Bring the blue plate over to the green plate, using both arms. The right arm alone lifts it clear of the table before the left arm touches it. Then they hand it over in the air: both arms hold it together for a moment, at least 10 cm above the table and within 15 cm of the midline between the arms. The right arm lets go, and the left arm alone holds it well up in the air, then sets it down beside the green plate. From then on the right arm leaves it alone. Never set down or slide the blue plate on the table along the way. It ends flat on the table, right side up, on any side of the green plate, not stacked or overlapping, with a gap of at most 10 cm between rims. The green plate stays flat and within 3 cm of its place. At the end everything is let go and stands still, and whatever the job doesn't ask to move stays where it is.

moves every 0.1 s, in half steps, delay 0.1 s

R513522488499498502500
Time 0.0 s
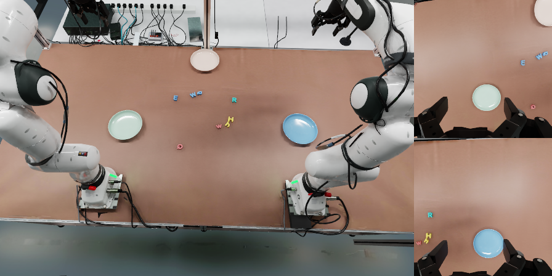C565 R635674458499600503600501495088e631620338 L388666467501600500598499482089e370622353

R524546476500496506500
R537566464499496511495
R542576452500494515495
R539570444501494516500
R534566439503494516491
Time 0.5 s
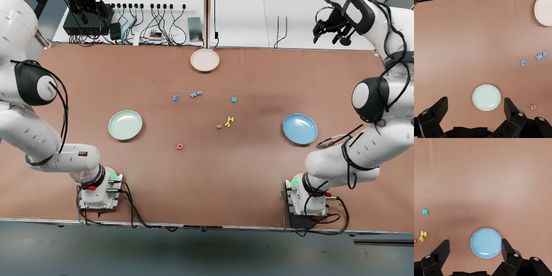C565 R642686455496600499600504497083e632619336 L388666467501600500598499482089e370622353

R529562437503494518491
R527562437503492518492
R527564439504492520491
R528566441504492520491
R527566444504494520491
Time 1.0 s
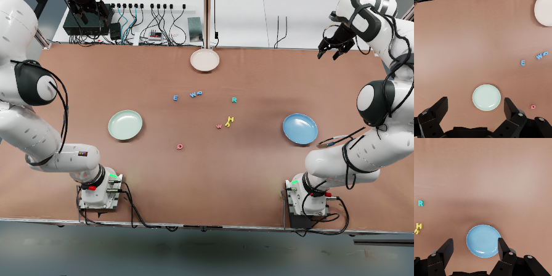C565 R649699447488599498599512501069e634618332 L388666467501600500598499482089e370622353

R527568444504494520490
R525566446505494522490
R526564448505492522491
R526564448505492522491
R525566451504492520491
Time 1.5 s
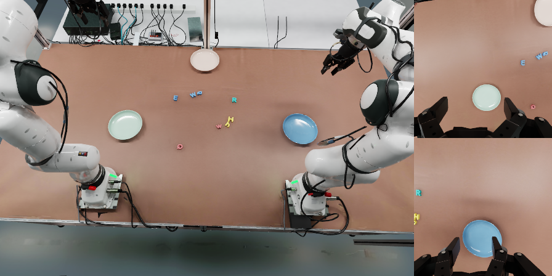C565 R656714437478597495597522506055e635618330 L388666467501600500598499482089e370622353

R524568455504494520491
R523572459504494520491
R526574463504494520491
R527578466504494520491
R527580466502494520490
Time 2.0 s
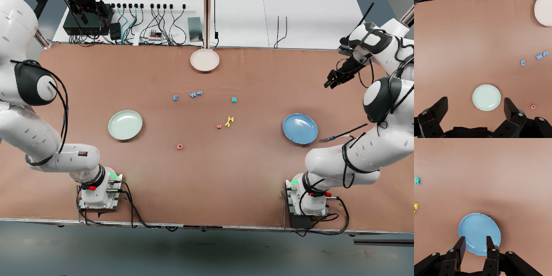C565 R662729427468594493594533511037e638619332 L388666467501600500598499482089e370622353

R528582468502494520490
R526582469502494520491
R527584471501494518500
R524584470503494518500
R523582472503494518500
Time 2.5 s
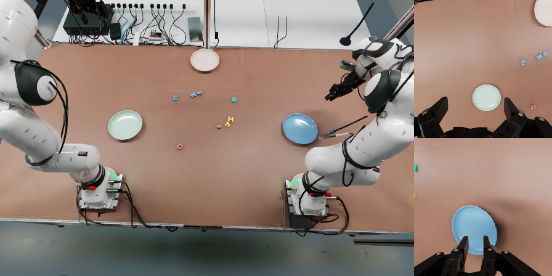C565 R667743419459591490590542514027e642621338 L388666467501600500598499482089e370622353

R520584471503496518500
R520586471503496518500
R518586471503496516500
R513584475502496514500
R508578479502498512500
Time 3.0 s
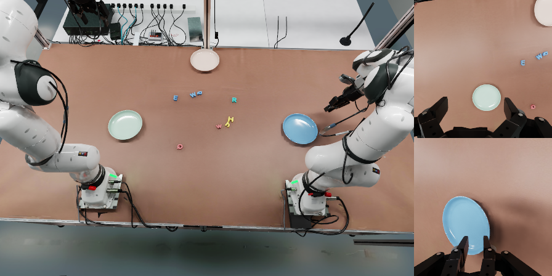C565 R671759412451586487585550518027e647625347 L388666467501600500598499482089e370622353

R504566484504498511500
R501554491505500509500
R497542497504500507500
R494532500506502505500
R493524504506502505500
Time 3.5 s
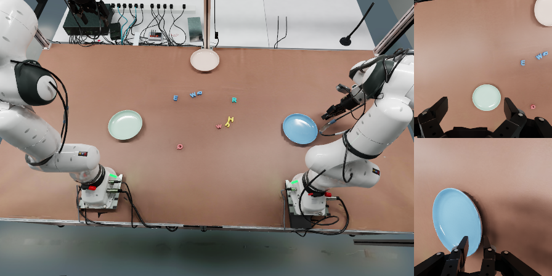C565 R672771407448584484582555519027e651629354 L388666467501600500598499482089e370622353

R491520505506502505500
R490520503505502503500
R489520504505504503500
R489522504505504503500
R487520504505502503500
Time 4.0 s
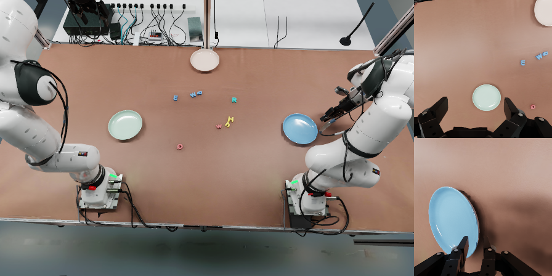C565 R672774406447583484581555519027e652631356 L388666467501600500598499482089e370622353

R489514505505502503500
R490510507505502503500
R492506509507502502500
R492504509507502502500
R492502509507502502500
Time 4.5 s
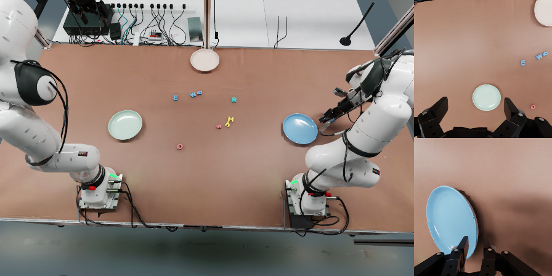C565 R671776406447583484581555519027e652631356 L388666467501600500598499482089e370622353

R492502507505502503500
R493502504
R497500503
hold
hold
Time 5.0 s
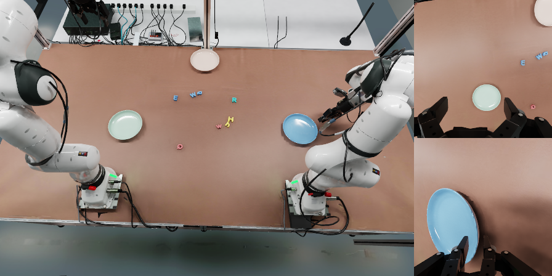C565 R670776407446583486581555520027e652631357 L388666467501600500598499482089e370622353

hold
hold
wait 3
R490516495
R484528490
R484532488
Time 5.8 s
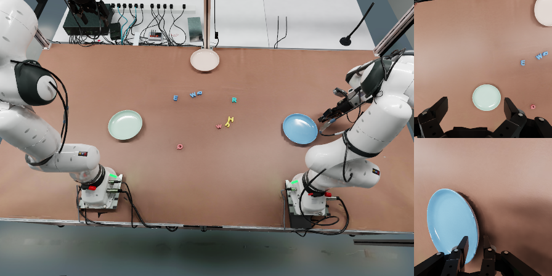C565 R670777407446583487581555520027e652631357 L388666467501600500598499482089e370622353

R481536487
R483534491
R485532492
R488528493
R488526495
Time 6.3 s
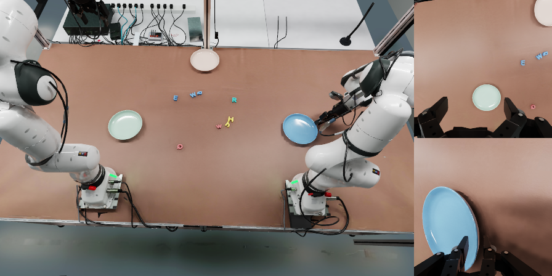C565 R666782405446583487581556520027e652632358 L388666467501600500598499482089e370622353

R491524497
R489524497
R493520498
R493518498
R495514497
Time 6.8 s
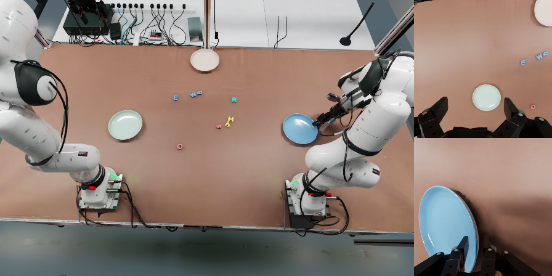C565 R665785405446583487581556520027e653633359 L388666467501600500598499482089e370622353

R498512499
R498510499
R498508499
R498508499
R498508499
R498508499
R498506501
hold
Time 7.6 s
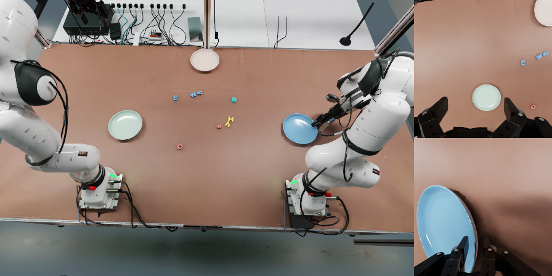C565 R664786404446583487581556520027e653634360 L388666467501600500598499482089e370622353

R500500500500500500472
R502498501500500500472
R504498501500502500474
R504498501500502500491
R504498499500502500494
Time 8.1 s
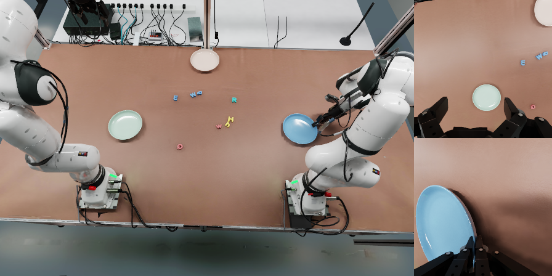C565 R664787404446583487581556520006e653634361 L388666467501600500598499482089e370622353

R504498499500500500494
R504498499500500500494
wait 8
R496480501 L523514487499500496500
R494460502 L544526474500498494500
R484438501 L567538460499496490494
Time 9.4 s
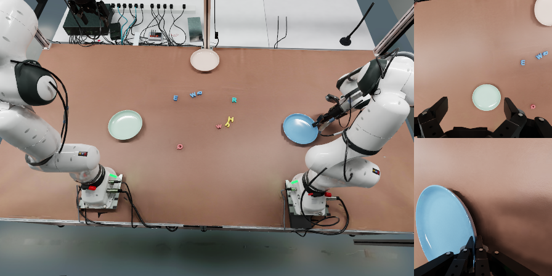C565 R664786405446583487581555520006e652634360 L388667466502600499598498481089e370622352

R471418502 L581542450500496487494
R464406499 L580540442502494485494
R448404493 L577538439502494485489
R435406486 L575538437502492485489
R425412481494500495494 L573538438502492485489
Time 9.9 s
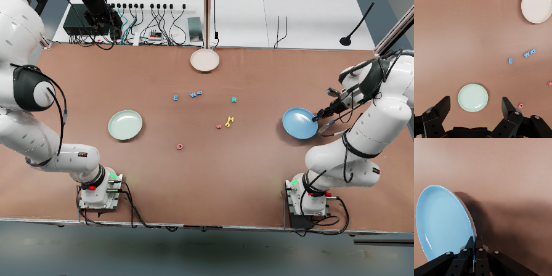C565 R659776409444582489580557521006e649629355 L402676461510600497598490483078e371621347

R443434478494500495494 L554526450503494489500
R439442479494502494494 L554528452502494487490
R433446481494502494494 L558530451502494485490
R421444482493504496494 L568534448501492483491
R436452484494504495494 L554526456502492487500
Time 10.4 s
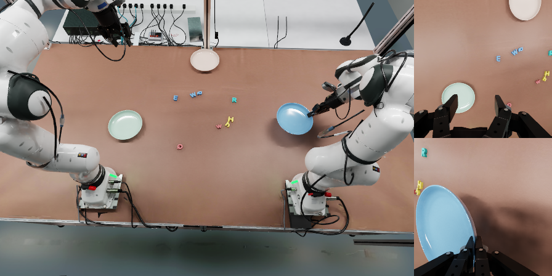C565 R646765409444582489580557520006e642623345 L415683453519598496597481485062e372619340

R431452486494504495494 L555528454502492487489
R426452489496506495494 L561528452502492487489
R414450493497508497494 L568534448501492483490
R429460493497508497494 L554524456502494487500
R425460496499510496494 L554526456502492487490
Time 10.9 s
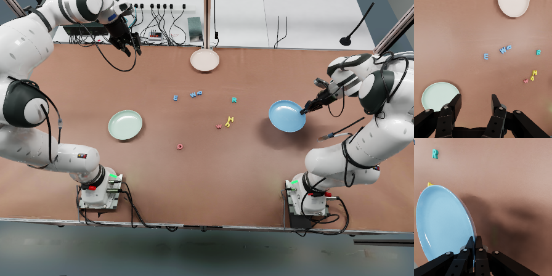C565 R633758410445583488580556519006e638620338 L426690447527596496595473487051e372619336

R422462497499510496494 L557528455502492485490
R412462500499512496494 L566532450501492483490
R432468498501510496494 L550524458502492487500
R429470499501510496494 L552526457502492487490
R425470500501512496494 L556528458502492487490
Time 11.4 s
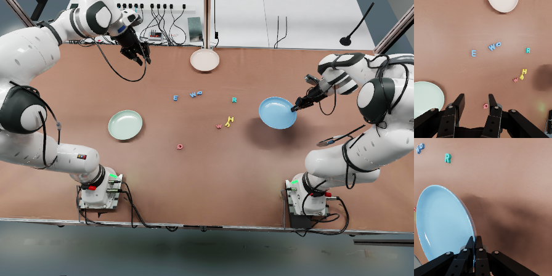C565 R621753411444582488580557517006e634619333 L436697441534594496593466490041e372618333

R415468501501514496494 L565534453502492485491
R433472500501512496494 L550524459502492487500
R430472498500512494494 L550528459502492487495
R427472500501512496494 L553528461502492487495
R415470503501512496494 L562534456502492485500
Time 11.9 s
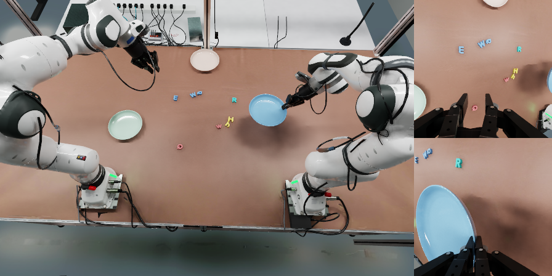C565 R607750413444582490581557514006e631618329 L446704436542591496591458492029e373618331

R435476499501510496494 L547524463503494489500
R431476500501512496494 L550528464503494489500
R427476501501512496494 L552530465502494487500
R417474502499514496494 L562538462502494485500
R435478499499512496494 L547530469503496489500
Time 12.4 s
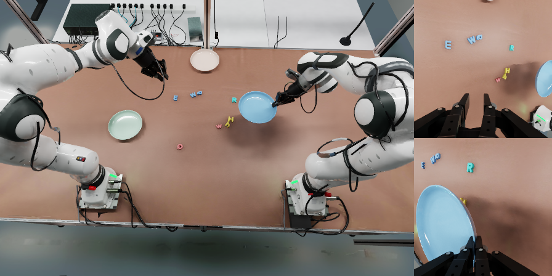C565 R591746415444582492581557511006e628617326 L458712429549587497587451496026e374618330

R432478502501512496494 L546534473503498491500
R426476506501512496494 L549536481503498489500
R415472509501512496494 L555542481503498489500
R433476508501510496494 L544536486501498491500
R428474512501512498494 L541538491502500493500
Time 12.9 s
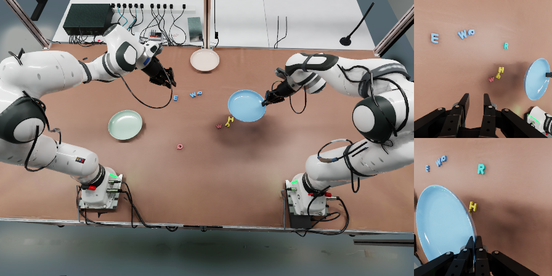C565 R579745415444583493582556509006e626617325 L466718425553585498585447498026e375618330

R424474513501512498494 L538536495
R413474516499514498494 L541538496
R431480513499510498494 L532530496
R425482515499510498494 L525518499
R420486518499512498494 L515506502
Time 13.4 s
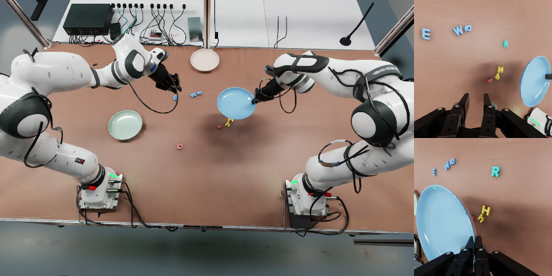C565 R565741416445583495583555506006e624617325 L471725423554584498584446498026e377619335

R408486522499512498494 L511498503
R424492519498510501494 L509494503
R419494521498510501494 L511494503
R415496524498510501494 L509496501
R403494526498512501494 L506496500
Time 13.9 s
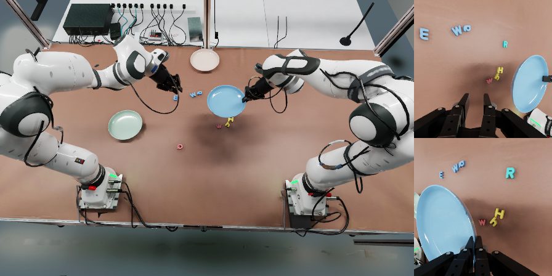C565 R551738417445584498584555504006e622618326 L472725424555583499583445498026e377619335

R421496522498510501494 L504498501
R419496521498510501494
R423496522498510501494
R425494523498510501494
R429496522498508499494
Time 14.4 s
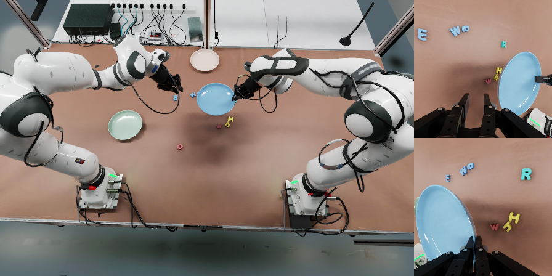C565 R539737419445583499583555501006e619619330 L473725423555583499583445497026e377619335

R439496519498506499494
R449498518499506498494
R460500519
R467500516
R471500515
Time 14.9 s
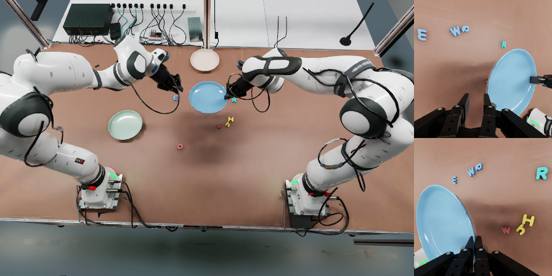C565 R530736420443582500582557499006e617620334 L473725424555583499583445497026e377619335

R471500513
R471500513499504496494
R471500513499504496494
R477502513
R483502514501502496494
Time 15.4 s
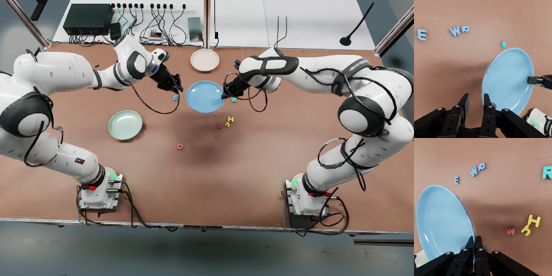C565 R526736421443582500582557498006e617621335 L473725424555583499583445497026e377619335

R489502512501502496494
R491502511501502496494
R491500511501504496494
R491500511501504496494
R492500509
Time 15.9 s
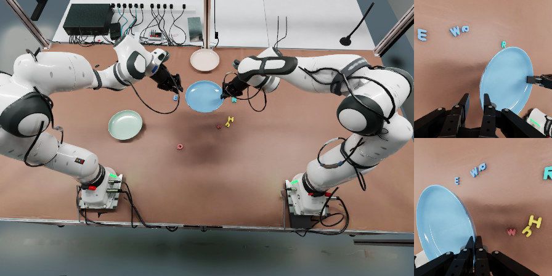C565 R525736421444583500583556498006e616621336 L473725424555583499583445497026e377619335

R495500506
R499502504
R503502503
R505500503
hold
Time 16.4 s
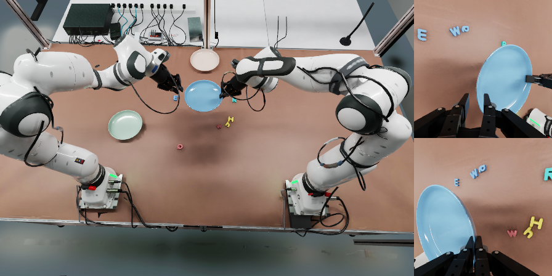C565 R524736422445583501583555497006e616621337 L473725424555583499583445497026e378619336

hold
hold
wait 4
L510518499499500498500
L519534500
L519536500
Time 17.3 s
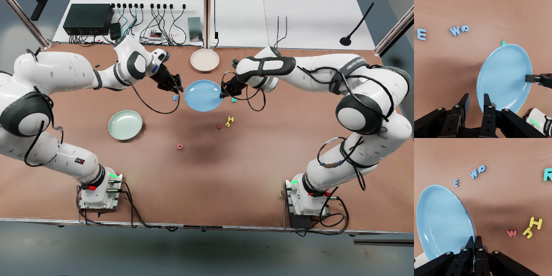C565 R524736422445583501583555497006e616621337 L474726423556583499583444498026e378619337

L521540502
L521536502499500498500
L522528504
L520524504
L514514504
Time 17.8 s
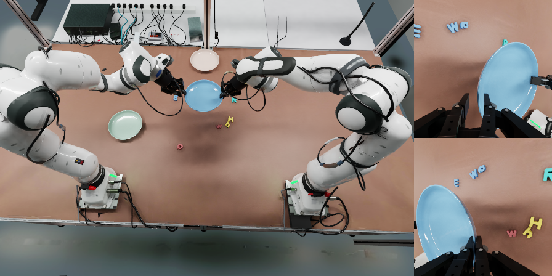C565 R524736422445583501583555497006e616621337 L477732423556583498583444498026e380620341

L513512502
L513512502
L513514502
L513512500
L511510501
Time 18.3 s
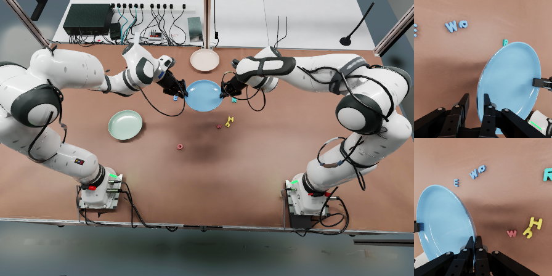C565 R524736422445583501583555497006e616621337 L479735423557582497582443499026e381621344

L509508501
L507506502
L505504503
L503502503
L502500501
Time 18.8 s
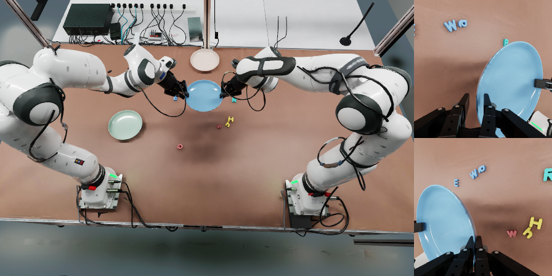C565 R524736422445583501583555497006e616621337 L479736423557582497582443499026e382621345

hold
hold
hold
hold
L498502501500500500474
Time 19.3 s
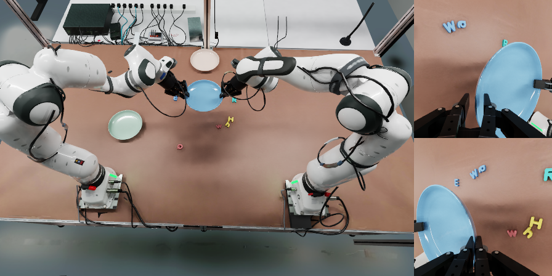C565 R524736422445583501583555497006e616621337 L480736424557582498582443498026e382621345

L498502501500500500474
L498502501500500500475
L498500499500500500490
L498500499500500500495
L498500499500500500495
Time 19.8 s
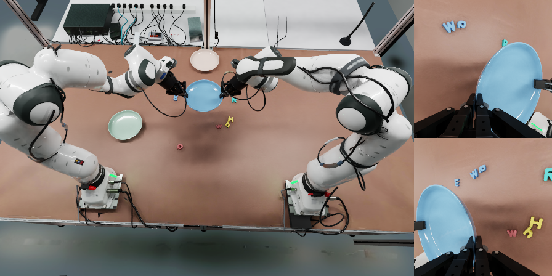C565 R524736422445583501583555497006e616621337 L480736424557582498582443498006e382621345

L498500499500500500495
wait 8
R500502500499500498521
R500502500499500498521
R500502500499500498520
R499500498500500500508
R497500497 L501496504
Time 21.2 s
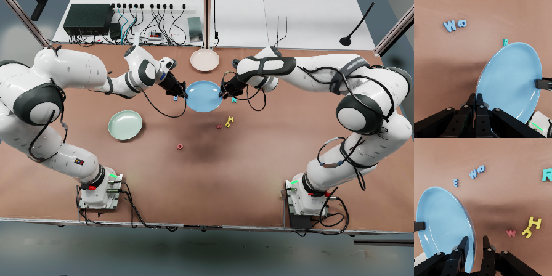C565 R525736422445583501583555497026e616621337 L480737423557582498582443498006e382621345

R495500497 L501494504
R496500499 L501494502
L502494501
L502494501
L502494501
L502496501
R507484502 L502496501
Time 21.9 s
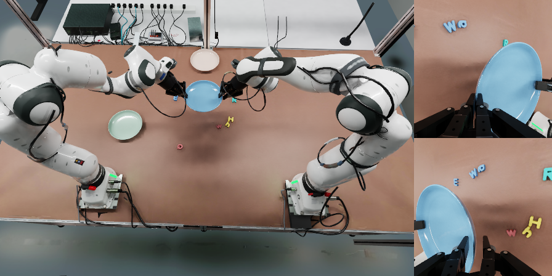C565 R525736422445584501583555497026e616621337 L480737424557582498582443498006e382621345

R515468502
R536442501
R552422501
R570416497
R580418494
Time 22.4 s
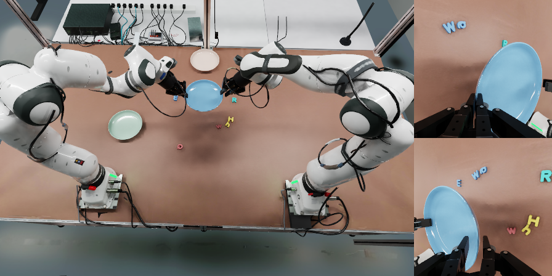C565 R528729423444583501583556497026e618620332 L480736424557582498582443498006e382621345

R577436491
R570452491
R548474494
R530492495
R514502498
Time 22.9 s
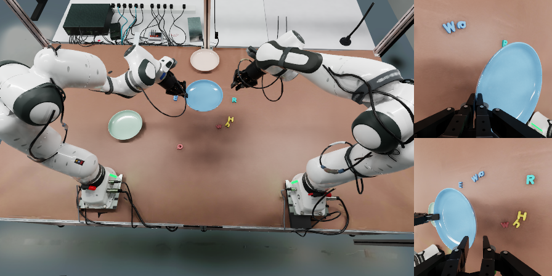C565 R539717422444583501583556497026e622617321 L480736424557582498582443498006e382621345

R508506500
R507506502
R505504503
R505504503
R503502503
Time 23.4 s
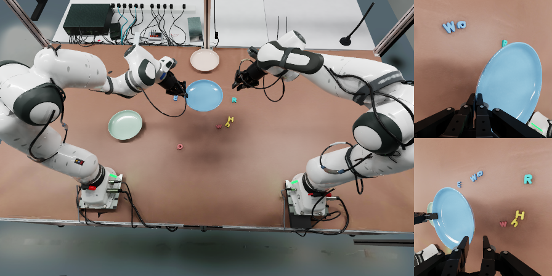C565 R541717421445583501583555497026e622617320 L480736424557582498582443498006e382621345

hold
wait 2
R496500501
R496500501
R496500501
hold
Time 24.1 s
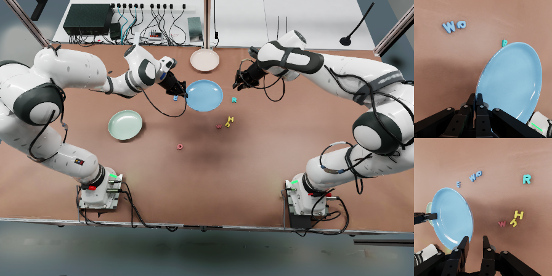C565 R541717422445583501583555497026e622617320 L480736424557582498582443498006e382621345

hold
hold
hold
L473500502501506502495
L449498503501512502495
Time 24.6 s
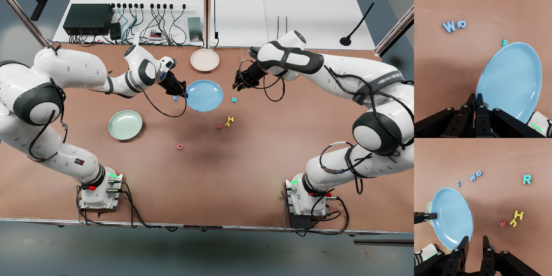C565 R541718421445584501583555497026e622617320 L480736424557582498582443498006e382621345

L420500506501520502495
L398502508502528501495
L392506508504530501495
L393514506504532501495
L398522502504534501495
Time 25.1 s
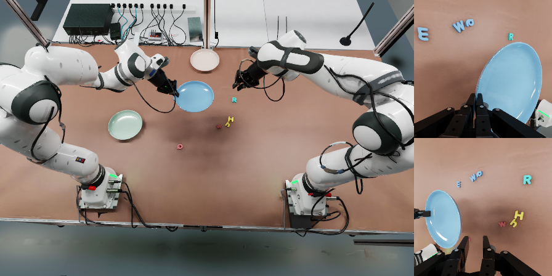C565 R541717422445583501583555497026e622617320 L464737425555583489581444487006e379621345

L401528499504536501495
L408538501504538499495
L413548502504538499495
L418558504504538499495
L431576507503538497495
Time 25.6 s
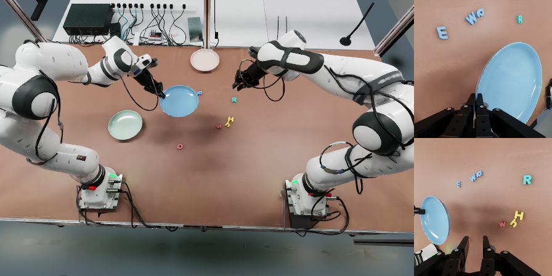C565 R541717422445583501583555497026e622617320 L446742425551583479577445469006e376621347

L442590507501538498495
L450600509501536498495
L470580511499528498495
L479582515499522496495
L484588517501518496495
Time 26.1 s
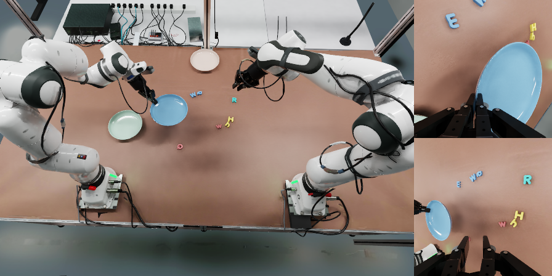C565 R541717422445583501583555497026e622617320 L436754424546584471571445456006e375623355

L482600516501516498495
L484584517503512497495
L489592518503510497495
L493590519504508499495
L495588518504506499495
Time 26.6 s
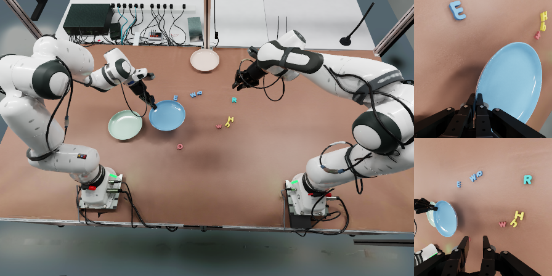C565 R541717422445583501583555497026e622617320 L433766424545583467568444453006e376628365

L496586516
L498578515
L500568515
L502560514
L502546514
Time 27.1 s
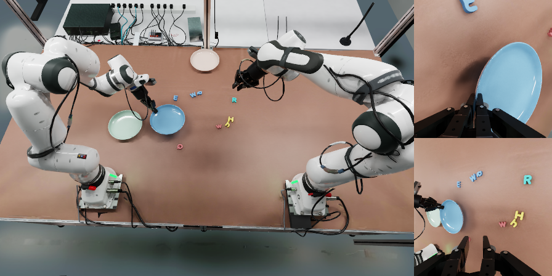C565 R541717422445583501583555497026e622617320 L432777425544583466568445452006e377632372

L504542513
L504538513
L504540511
L504542511
L503540510
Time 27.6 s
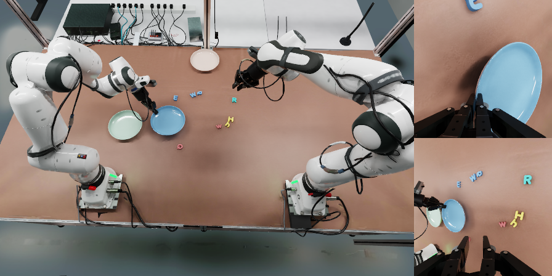C565 R541717422445583501583555497026e622617320 L432781425544583466568445452006e377634375

L505538509
L505536509
L505530511
L505528511505500494495
L505526511505500494495
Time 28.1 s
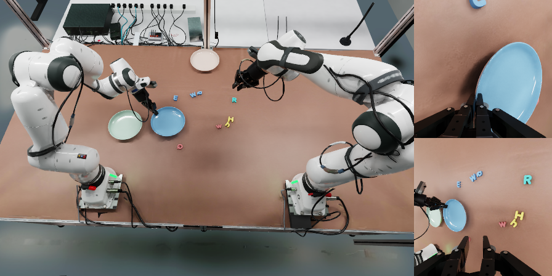C565 R541717422445583501583555497026e622617320 L432783425543583466568445452006e378636376

L505524509
L507524508
L507524508
L506522506
L506516505
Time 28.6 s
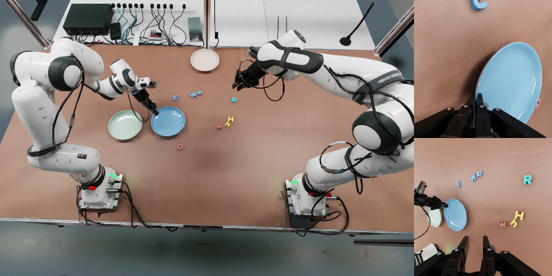C565 R541717422445583501583555497026e622617320 L432785426545583467567445451006e378636377

L503508503
hold
hold
hold
L502500501501500502518
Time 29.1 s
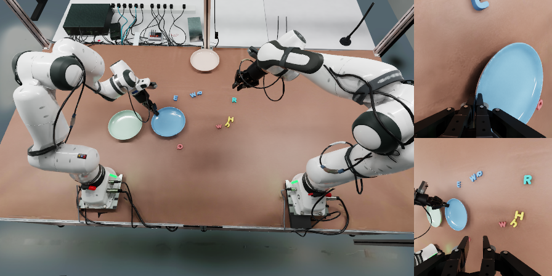C565 R541717422445583501583555497026e622617320 L432786426545583467567444450006e378637379

L502500501501500502518
L502500501501500502518
L502500499499500502507
L499500496
L497498497
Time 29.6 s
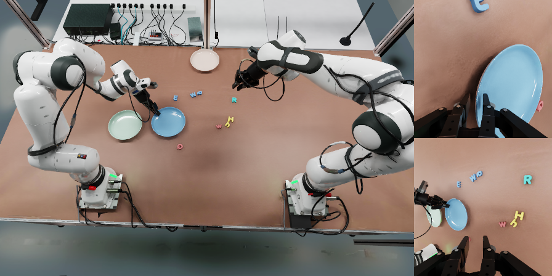C565 R541717422445583501583555497026e622617320 L433786427545583468566444450023e378638379

L495498497
L495498497
L495498497
L495498497
L497498497
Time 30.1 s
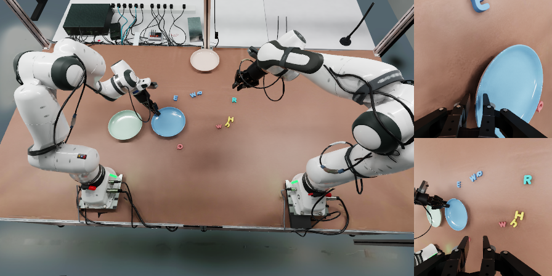C565 R541717422445583501583555497026e622617320 L433787427545583468567444451023e378638379

L490484501
L485470505
L476446511
L469424516
L462402518
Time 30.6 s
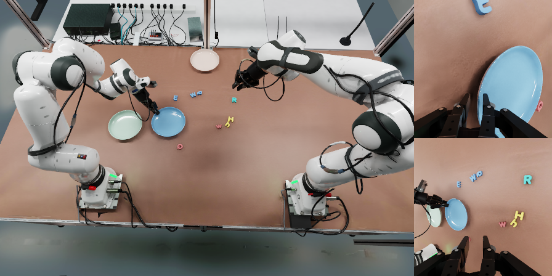C565 R541717422445583501583555497026e622617320 L431784429545583468568445451023e377636377

L456388520
L457390515
L458398513
L465414509
L470428505
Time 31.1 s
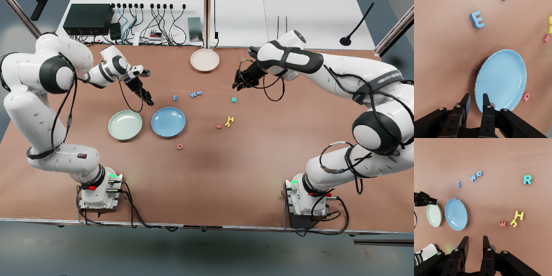C565 R541717422445583501583555497026e622617320 L425766434545583468567445451023e375630369

L479452500
L484470496
L488484493
L489490493
L489490493
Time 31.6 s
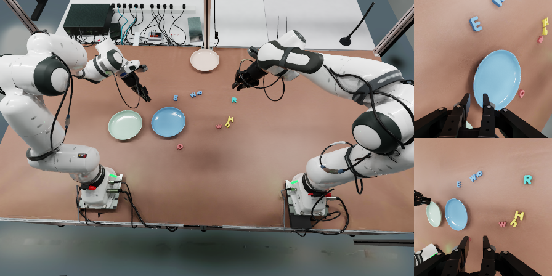C565 R541717422445583501583555497026e622617320 L424761435545583468568445451023e373628366

L489490493
L492490494
L495490497
L499492498
L503496497
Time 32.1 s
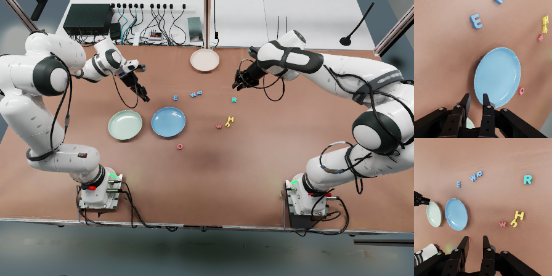C565 R541717422445583501583555497026e622617320 L422760434545583467567445451023e373628366

L503500497
L503502497
L499504498
L498504499
L498504499
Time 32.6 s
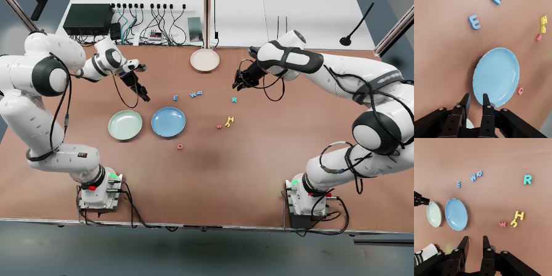C565 R541717422445583501583555497026e622617320 L422760434545583467567445451023e373628365

L499504498
hold
hold
hold
hold
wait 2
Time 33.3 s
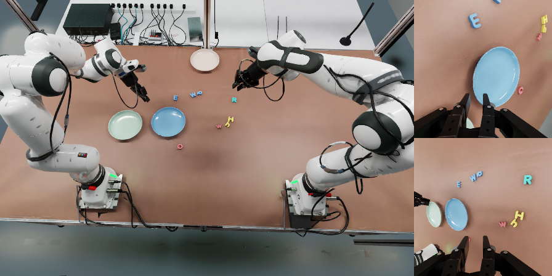C565 R541717422445583501583555497026e622617320 L422760434545583467567444451023e373628365

hold
hold
hold
hold
hold
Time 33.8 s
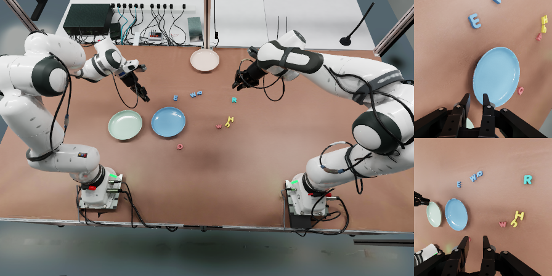C565 R541717422445583501583555497026e622617320 L422760434545583467567445451023e373628365

hold
hold
hold
hold
hold
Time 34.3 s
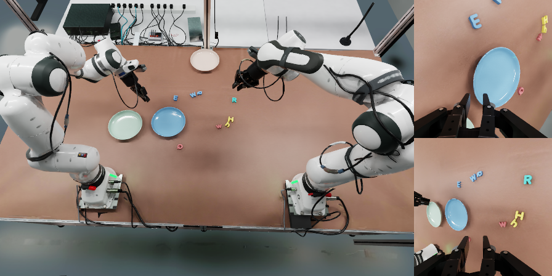C565 R541717422445583501583555497026e622617320 L422760434544583467567445451023e373628365

done
